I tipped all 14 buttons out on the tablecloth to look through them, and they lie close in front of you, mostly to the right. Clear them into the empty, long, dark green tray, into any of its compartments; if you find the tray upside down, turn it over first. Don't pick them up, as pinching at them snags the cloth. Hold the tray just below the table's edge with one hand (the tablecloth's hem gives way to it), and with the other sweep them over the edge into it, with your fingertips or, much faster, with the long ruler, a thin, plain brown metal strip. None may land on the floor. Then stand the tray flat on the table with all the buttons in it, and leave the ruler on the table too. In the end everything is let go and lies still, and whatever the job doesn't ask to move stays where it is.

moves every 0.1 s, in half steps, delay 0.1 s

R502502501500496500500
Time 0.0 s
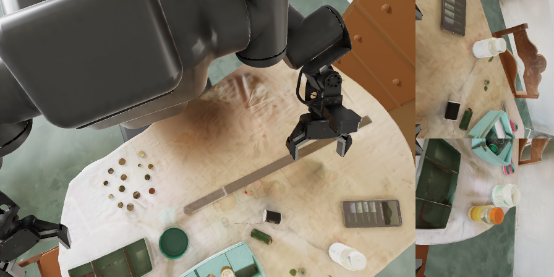C578 R413669208545559433419496442107e376638327 L569671267510559420401504490107e516640380

R504506500500490500500
R506512501502482501486e449470482
R510518502502474501486e438464473
R510526502502464501478
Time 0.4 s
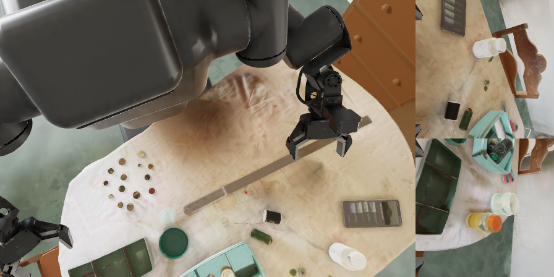C578 R415670208553558438425497434101e371636324 L569671267510559420401504490107e516640380

R514530502502458501485
R517534501502454501480
R522534501503452499487
R520532500503452499481
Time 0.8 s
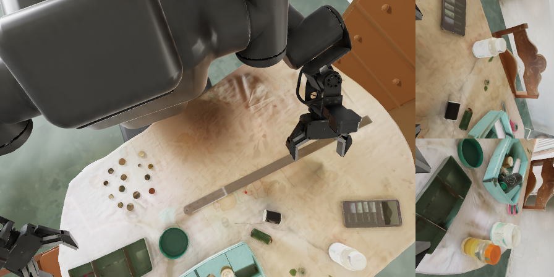C578 R418674208567558454446497416080e361632316 L569671267510559420401504490107e516640380

R520532498502450501487
R520532498502450501481
R521532496502450501487
R521532496500450500480
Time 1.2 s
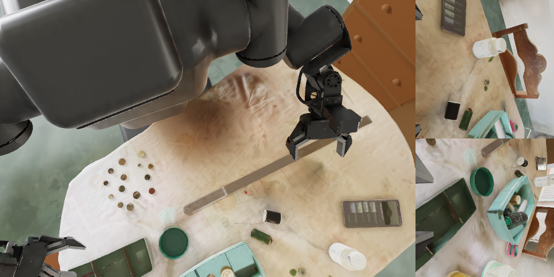C578 R422680209579558482479499402059e353631299 L569671267510559420401504490107e516640380

R521530496500450500486
R520530498503452499481
R519528495503454499487
R515522496500462500492
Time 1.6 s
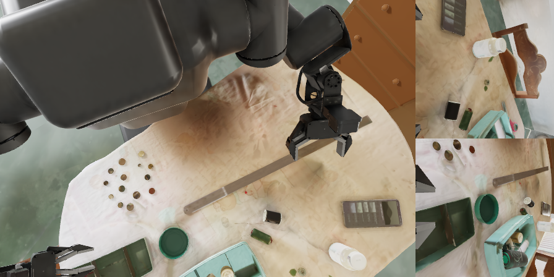C578 R427687209580558516519500402034e351632277 L569671267510559420401504490107e516640380

R514516493498470499500
R511512496500480500500
R509508495500486500500
R503504497500492500500
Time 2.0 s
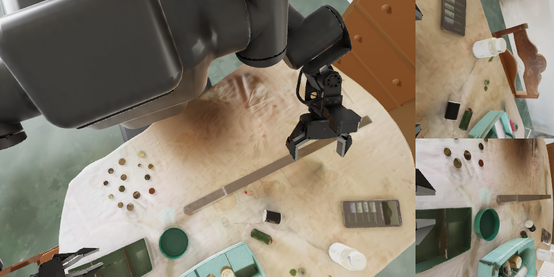C578 R429690209576557531538501407030e354635266 L569671267510559420401504490107e516640380

hold
hold
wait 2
R502508501
R506516502
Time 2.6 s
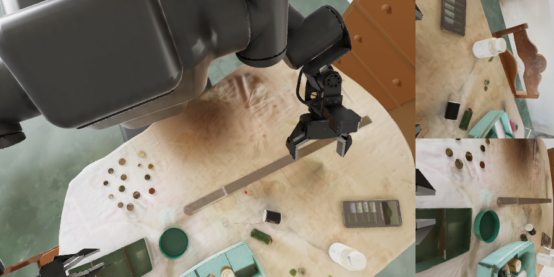C578 R430691208575557533540500408030e355636265 L569671267510559420401504490107e516640380

R510532507
R515542506
R515542506
R512534503
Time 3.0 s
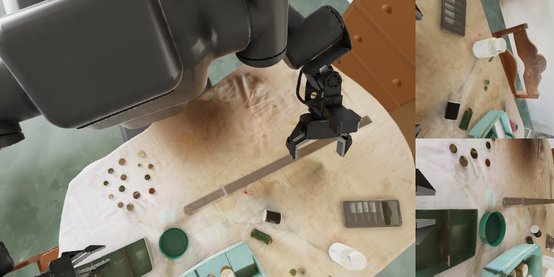C578 R431697210575557533540501409030e357639265 L569671267510559420401504490107e516640380

R508522501500502500471
R506512501500502500471
R503506499500500500481
hold
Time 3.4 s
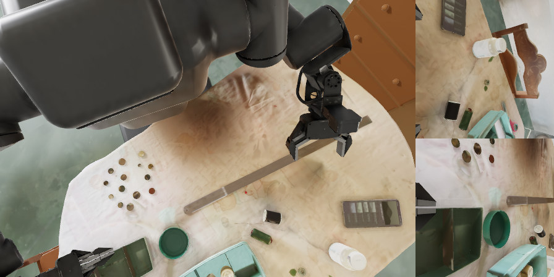C578 R433701210575557533540500408003e359642265 L569671267510559420401504490107e516640380

R499504502
R499504502
R499504502
R499504502
R499504502
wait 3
R498498504 L503502503500504500500
R498496504 L508504506503506499500
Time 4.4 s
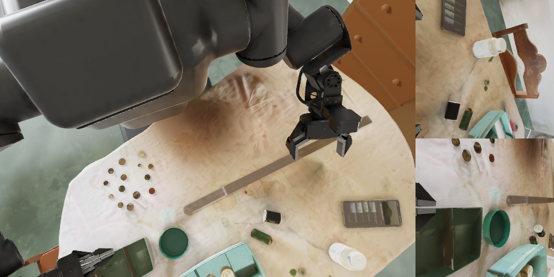C578 R433701210575557533540500408003e359642265 L569670267510559420401504491107e517639380

R493484512 L518512514505512498494e546466524
R489472519 L523514517505518498494e562456529
R486462537 L534522528511522496492
R484456552497498497498 L536522529511524496495
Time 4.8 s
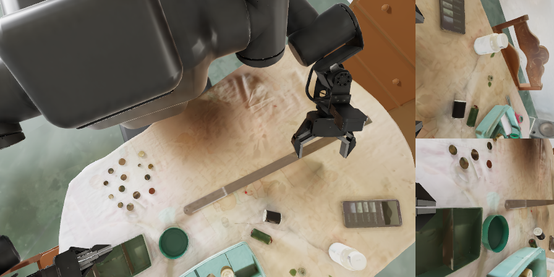C578 R432699213575558533540502408003e356639268 L572672269502561421400505501102e525634383

R476464579498494499498 L539524530509526495494
R476470594498492499498 L539524530509526495495
R476480611499490497498 L541524531511526496493e557470503
R477488619499490497498 L539522530511526496495e557474499
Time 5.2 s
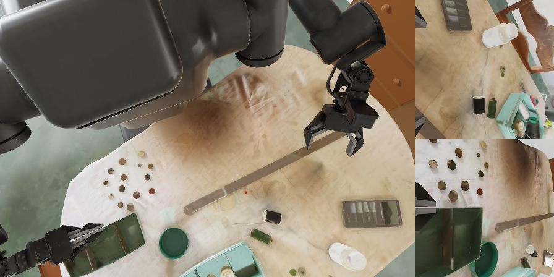C578 R428693230573558536544500410002e350630279 L579676275488565425402507521095e536629384

R477492623501492498499 L539524530509526495493
R476490620499492497498 L540524528508526497495
R476492620499490497498 L540524528510526498493
R477492619499490497498 L542520529509526495500
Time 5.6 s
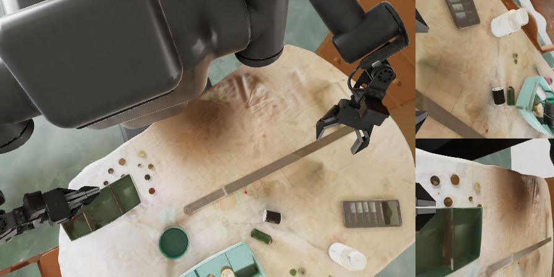C578 R423693254571558541550500413002e348622296 L586681280475570433409507541087e546626383

R479490619499490497498 L541520526509528495494
R479490619500492500499 L541520526509526495500
R478492617500492500498 L540520524508526497494
R478494615499492497498 L539522526508526497495
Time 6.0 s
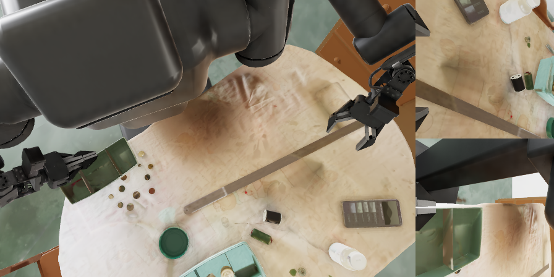C578 R418692279568558545556499417002e350614312 L593685286465574443419506558081e557623379

R481510605499494497498 L539522526509528495493
R483524599501496498498 L537522525508528497495
R490542578 L537522525508526497493
R493558560 L539522526508526497495
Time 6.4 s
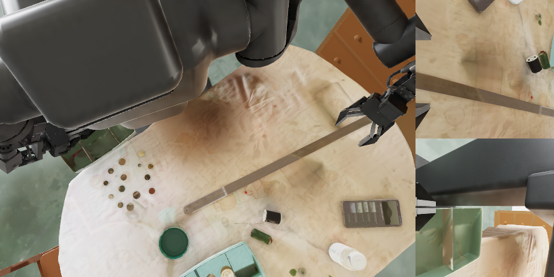C578 R414695298566558548560499420002e354608322 L599688291457578454431505572074e565622373

R501574533 L539522526508526497494
R505580518 L539522526509526495500
R514576502 L541526526508522497500
R519568495 L543528527505518498500
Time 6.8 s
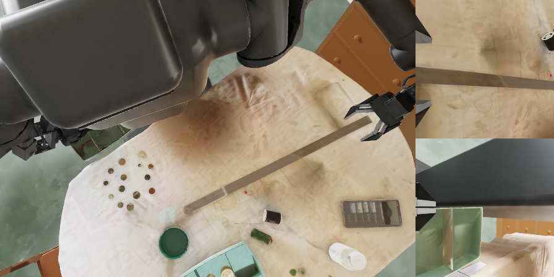C578 R413712309565558549560500420002e358618323 L607693297451581469449502586067e575621364

R533546490 L539526526505512498500
R544528489 L534522521503508499500
R549508487 L522514514
R548496484 L517510507
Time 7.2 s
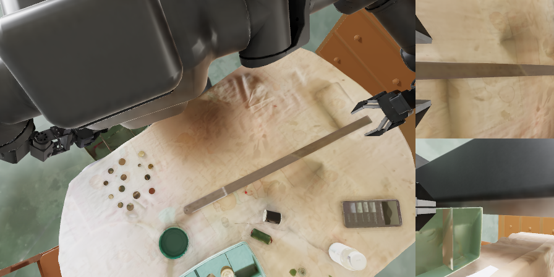C578 R418721310565558549560500420002e362627322 L614697302449582475456500590067e581622355

R537492485 L508504501e509492489
R525494487 Le509486495
R513496490
R507496490 L498502506
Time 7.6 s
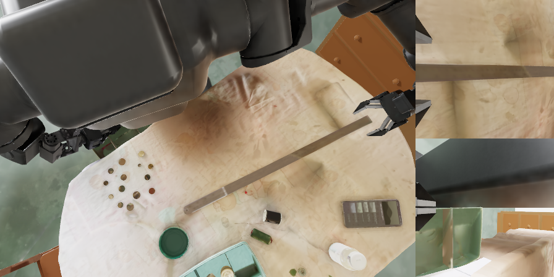C578 R425721308566557549560500420002e364629323 L616698302449582475456501590067e583621352

R503496493
R503496493
R503496493
R501496492
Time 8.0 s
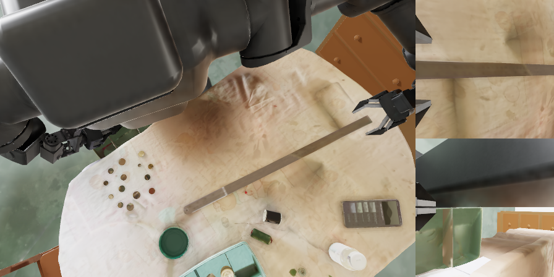C578 R425721308566557549560499420002e364629323 L616699303449582475456500590067e583621352

R501496494
R500498496
hold
hold
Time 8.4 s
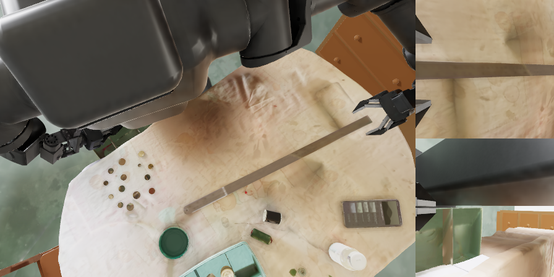C578 R426720307566557548560498420002e364629323 L616699303449582475456500590067e583621352

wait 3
L501514498
L501526498500498500500
L500528500
L500522500
L500516500
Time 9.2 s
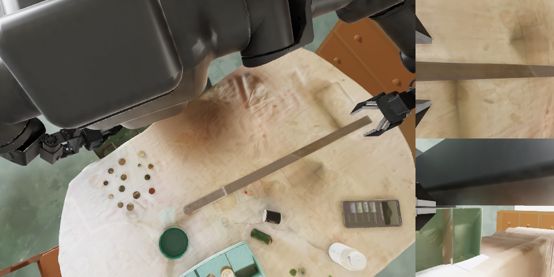C578 R426720307566557548560498420002e364629323 L616702302450583474456501590067e583624350

L498512499
L497510501
L497506501
L499504502502500501494
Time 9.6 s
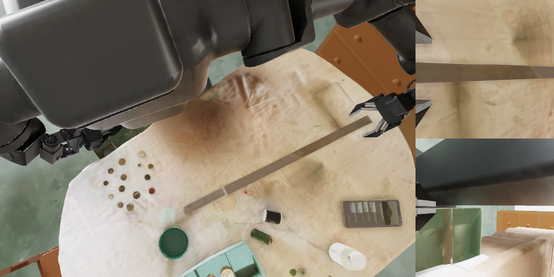C578 R426720307566557548560498420002e364629323 L616704302450582474455501589067e583625349

L499504502502500501494
L499504502502500501487
L497504503500500500487
L497502501500500500487
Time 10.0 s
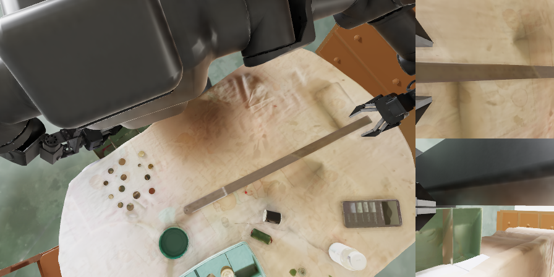C578 R426720307566557548560498420002e364629323 L616704302450583475455500590057e583626348

L499502502500500500487
L500500500500500500487
L500500500500500500487
L499500502502500501487
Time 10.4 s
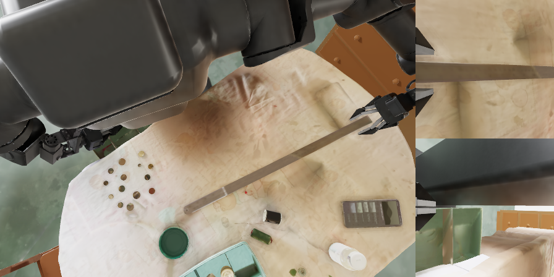C578 R426720307566557548560498420002e364629323 L616704302450582474455501589040e583626348

L499502502502500501487
L498502504500500500487
L498502504500500500487
L498502504502500501487
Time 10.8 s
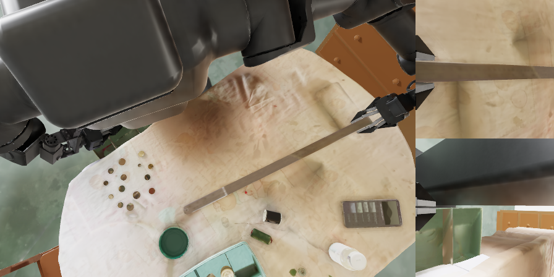C578 R426720307566557548560498420002e364629323 L616704302450582474455501589028e583626348

L498502504502500501494
L498502504502500501494
L499500502502500501494
L499496502502500501504
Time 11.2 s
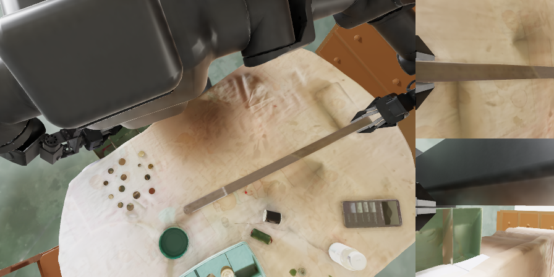C578 R426720307566557548560498420002e364629323 L616704302450582474455501589027e583625349

L499492502
L499488502
L501490498
L505492493
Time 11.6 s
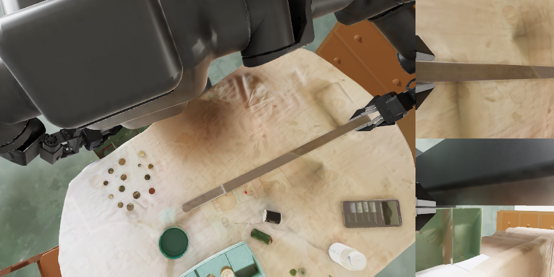C578 R426720307566557548560498420002e364629323 L615704304449582476455498590028e583624350

L506492492
L506492492
L504492491
L504492491
L505494493
L503498497
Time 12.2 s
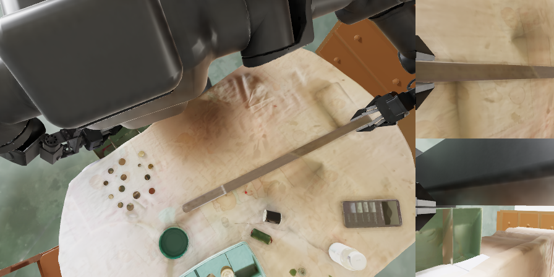C578 R426720307566557548560498420002e364629323 L616703303449583475455499590028e583624350

hold
hold
hold
R496500494 L486500507
R493500486 L476500516500498500500
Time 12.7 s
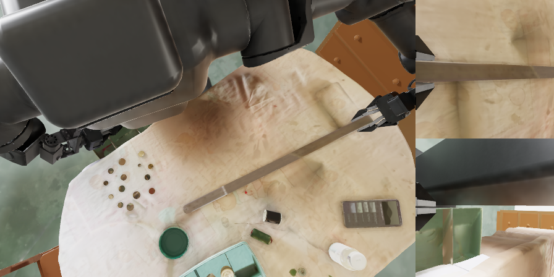C578 R426720307566557548560498420002e364629323 L616703303449582475455500589028e582623351

R490500483 L450500539501494498500
R490502483 L429500554501490498500
R493502491 L411502575504490502500
R497502497 L411500570502488501500
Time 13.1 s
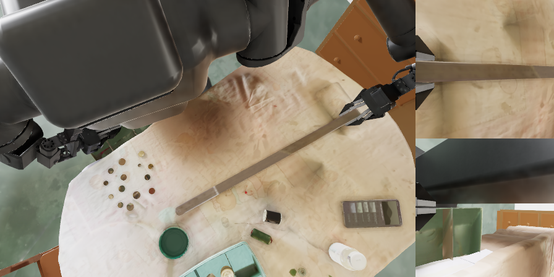C578 R424720304566557548560498420002e363629321 L605703309452583471451501587028e576618365

L412498567503488499500
L412496567503488499500
L416498564500490500500
L420500563500490500500
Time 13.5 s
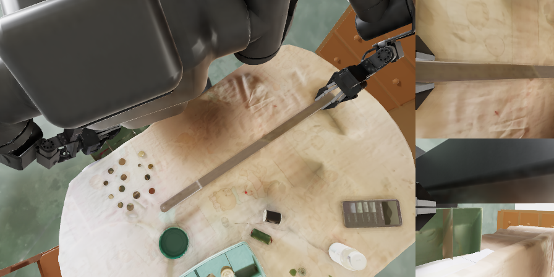C578 R424720304566557548560498420002e363630321 L587703322454583468443500582028e559614381

L431500559502494501500
L439500556
L448500554
L452502555
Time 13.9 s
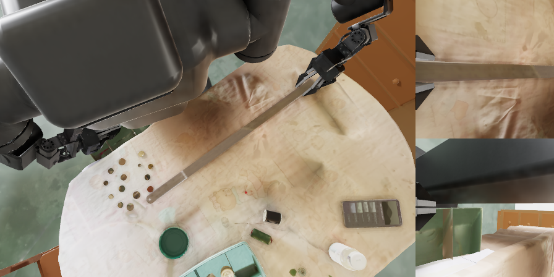C578 R424720304566557548560498420002e363630321 L574703333455583467441500581028e546610389

L454502556
L452500555
L452500555
L452500555
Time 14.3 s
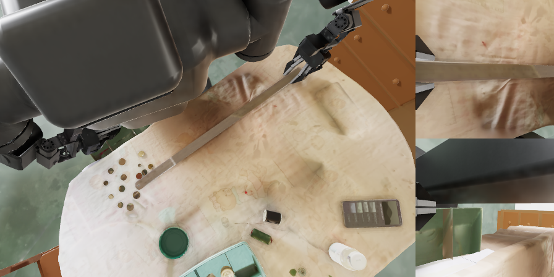C578 R424720304566557548560498420002e363630321 L565703343455583467441501581028e537607392

L454502556
L454502556
L456502551
L460500548
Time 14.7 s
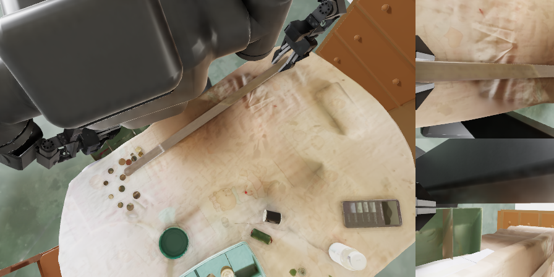C578 R424720304566557548560498420002e363630321 L556703353455583467441501581028e530605394

L465500541
L468500538
L471502537e493480501
L471502537e497478503
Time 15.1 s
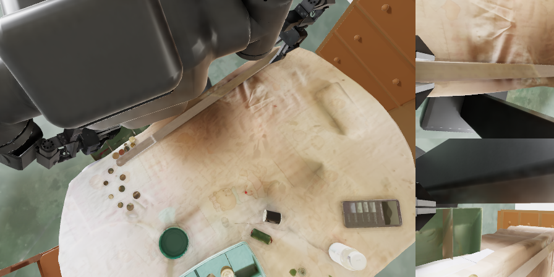C578 R424720304566557548560498420002e363630321 L549703360456583466441501580028e525603394

L468500538
L470500535
L477500527
L485500520e506484501
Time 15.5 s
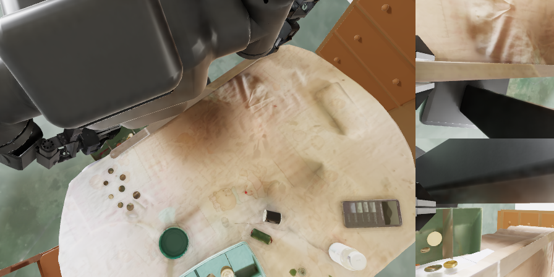C578 R424720304566557548560498420002e363630321 L545703365455583467441501581028e523601395

L493500512e511484500
L493498510
L496500505
L496500505
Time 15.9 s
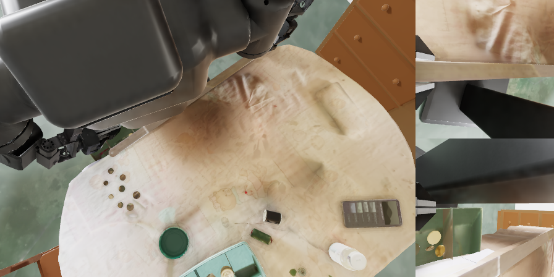C578 R424720304566557548560498420002e363630320 L543703368455583467440500580028e524599395

L498500506
L498500504
L498500504
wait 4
R493500495 L511500500
R485500489 L523498501
R468500478 L546494494
R457500468 L564492489499498497500
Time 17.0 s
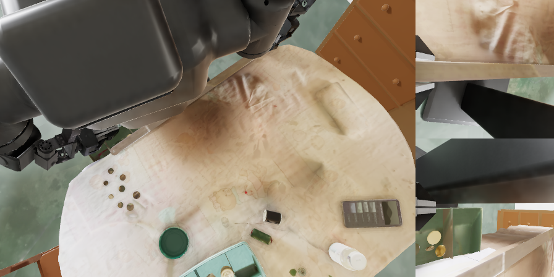C578 R423720303567557548559498420002e362630320 L545703368455583467441499580028e525599395

R449502462 L573494467
R448502460 L572496449e559494491
R454502465 L569496427e560496487
R462502472 L564498419
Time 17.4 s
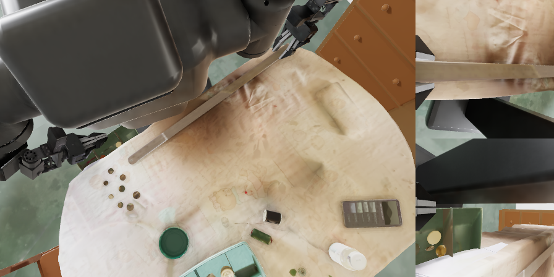C578 R413720295567557548559498420002e357629313 L559702361456583467439500580028e537599393

R478500486 L563498414
R488500493 L565498411
R497500497 L556498407
L548498405
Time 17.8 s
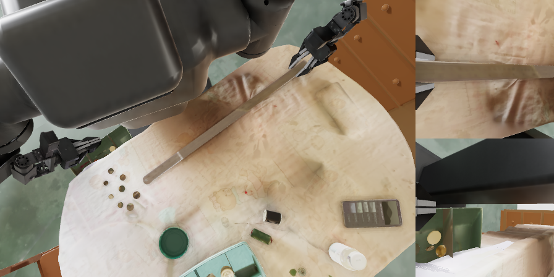C578 R409720293566557548560498420002e356629309 L572702345456584467439499580028e548600390

L521496402
L497496401
L464498408
L444498413
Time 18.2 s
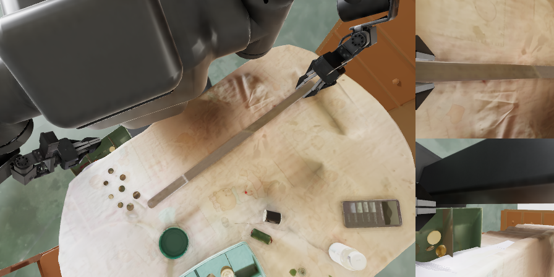C578 R409720292566557548560498420002e356629309 L574702327456584468439499580028e554602387

L424500428
L417500435
L418500458
L422500475
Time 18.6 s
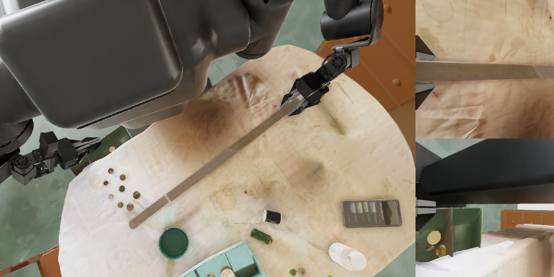C578 R409720292566557548560498420002e356629309 L562703315457584467440500580028e553602387

L434500506
L441498526
L450500544
L455498548498500504500
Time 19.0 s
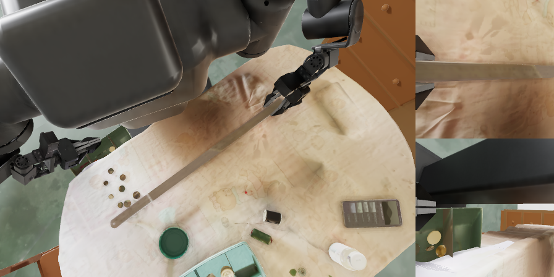C578 R409720292566557548560498420002e356629309 L548703316456584467440501580028e546599390

L458498552
L461500555
L459500554
L461500555
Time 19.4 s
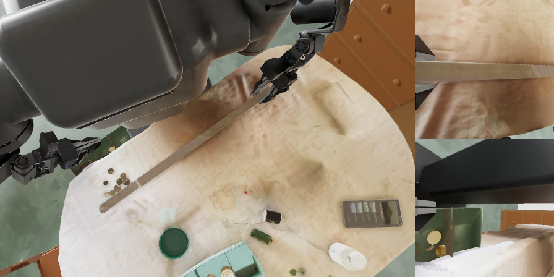C578 R409720292566557548560498420002e356629309 L539703326455583466441501581028e539594393

L460500552
L462500553
L464500548
L467500545
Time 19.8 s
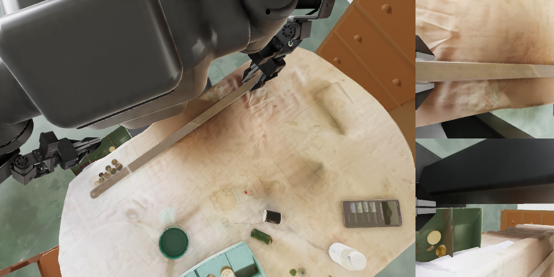C578 R409720292566557548560498420002e356629309 L532703337455583466441501581028e533589394

L471500537
L474500535502500501500
L476500531
L476500531
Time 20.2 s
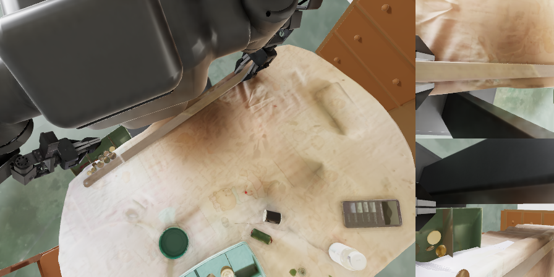C578 R409720292566557548560498420002e356629309 L526703344455583467441500581028e528586394

L478500532
L478498530
L484498521e505484498
L490500513e512486497
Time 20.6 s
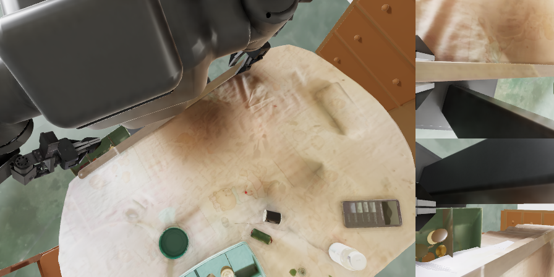C578 R408720292566557548560498420002e356629309 L522703350455583467441500581028e526584394

L495500507
hold
hold
hold
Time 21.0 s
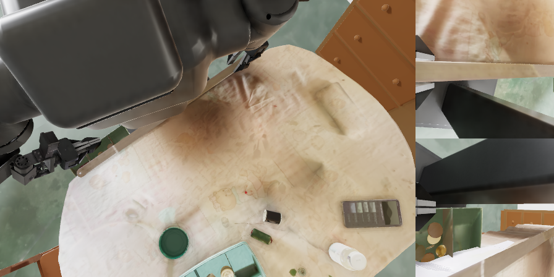C578 R408720292566557548560498420002e356629309 L521703351455583467441500581028e527583394

hold
R495500507 L503500497
R489500515 L505500493
R479496528 L512498483
R472492540 L517496477
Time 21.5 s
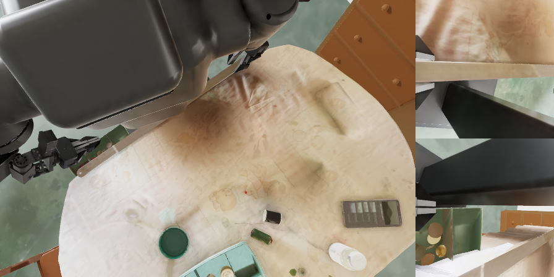C578 R407720294566557548560498420002e355628310 L521703351455583467441499581028e527583394

R473472536 L522498470499498497500
R480452526 L522500470
R492428514 L522500468e520506498
R495416507 L522500468e525508498
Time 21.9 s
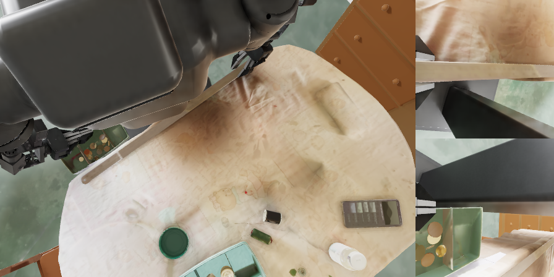C578 R403713299567557548559498420002e354621313 L524703346455583467440499580028e529584394

R508418492 L517500475
R517426481 L512502481
R535446459 L510502487
R549466443 L508502491
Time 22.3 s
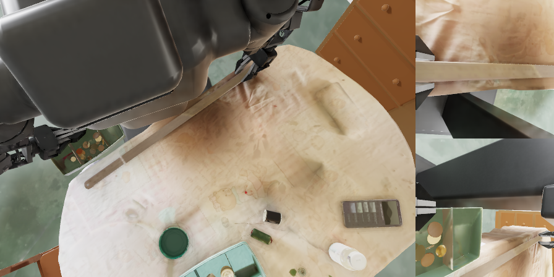C578 R406698296567557548559498419002e350610315 L527703343456583467440499580028e532585393

R562484429 L505500493
R568494423 L505500493
R574498421 L504500495
R574500421 L504500495
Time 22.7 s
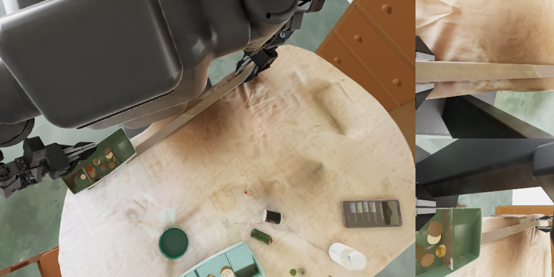C578 R418695281566558548559499419002e348613308 L527703342456583467440500580028e533585393

R570504424 L502500496
R567506427
R552514440
R540520452
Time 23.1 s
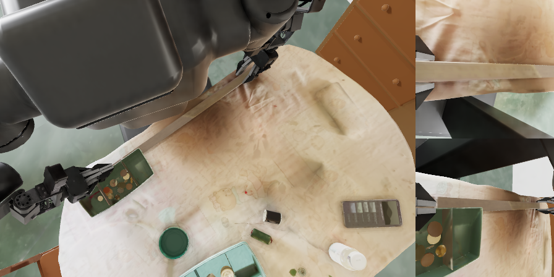C578 R429696268566557548559499419002e348623297 L528703342456583467440500580028e533585393

R525524472
R516520483
R507514494
R503508499
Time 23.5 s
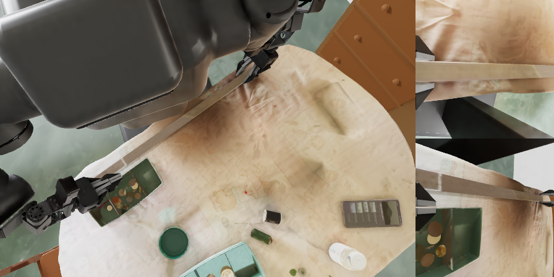C578 R435700261566557548560498420002e350630290 L528703342456583467440500580028e533585393

R500504500
hold
hold
hold
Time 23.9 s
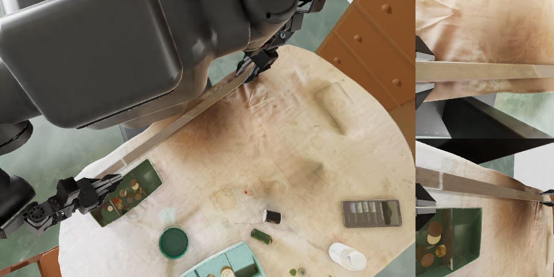C578 R435701261566557548560498420002e350630290 L528703342456583467440500580028e533585393

hold
R499502502500498500517 L500500500499500502515
R499502502500498500517 L500500500499500502515
R500502500500500500513 L501502503500500500511
R502500501
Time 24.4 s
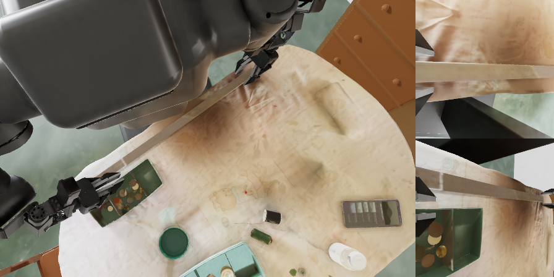C578 R435701261566557548560498420016e350630289 L528703342455583466440500580039e533585393

hold
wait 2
R500496500 L502496501
R498494499 L502494501
R493480495 L508480506
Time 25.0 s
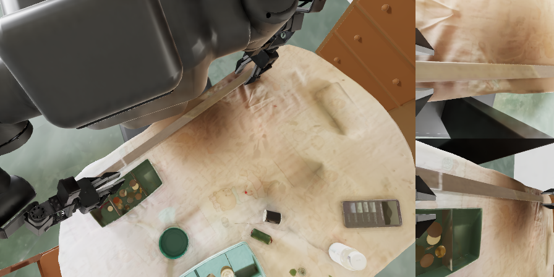C578 R435701261566557548560498420017e350630289 L528703342455583466440500580041e533585393

R488468493 L513466510
R477456483 L517456516
R465450476 L520450520
R457454468 L516458518
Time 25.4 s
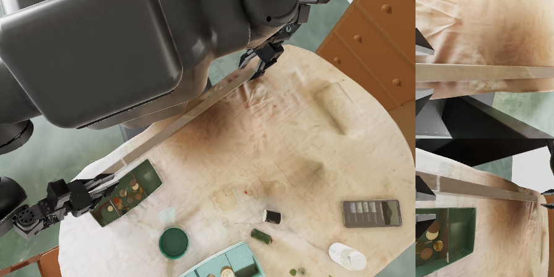C578 R432694258567557549560498420017e348626290 L531696343455583466440501580041e532580392

R453458467 L513468515
R461470474 L506482507
R471482481 L503492503
R486492492
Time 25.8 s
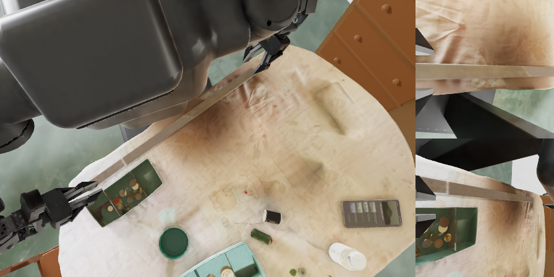C578 R425686253566557548560498420017e346622289 L533691345456583466440500580041e532575391

R495498496
hold
hold
hold
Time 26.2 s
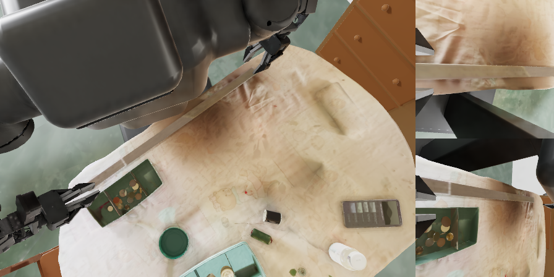C578 R424686252566557548560498420017e346621289 L533691345456583466440500580041e532574391

hold
hold
hold
hold
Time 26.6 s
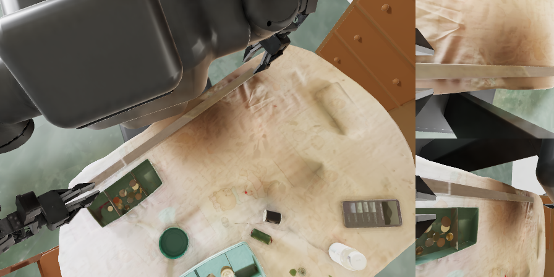C578 R424686252566557548560498420017e346621289 L533691345455583466440500580041e532574391

hold
hold
hold
hold
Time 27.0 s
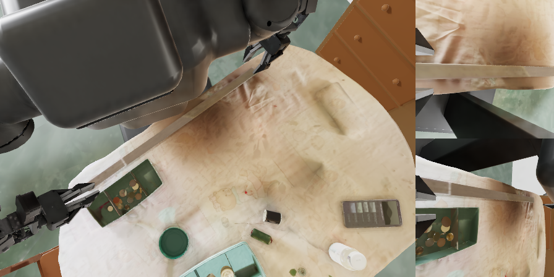C578 R424686252566557548560498420017e346621289 L533691345455583466440500580041e532574391

hold
hold
hold
hold
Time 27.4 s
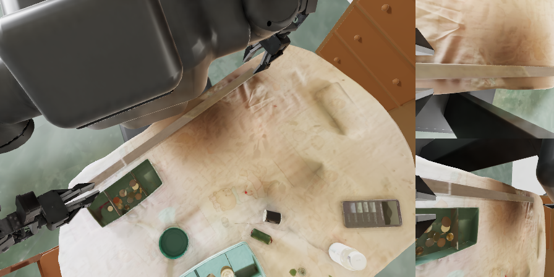C578 R424686252566557548560498420017e346621289 L533691345455583466440500580041e532574391

done
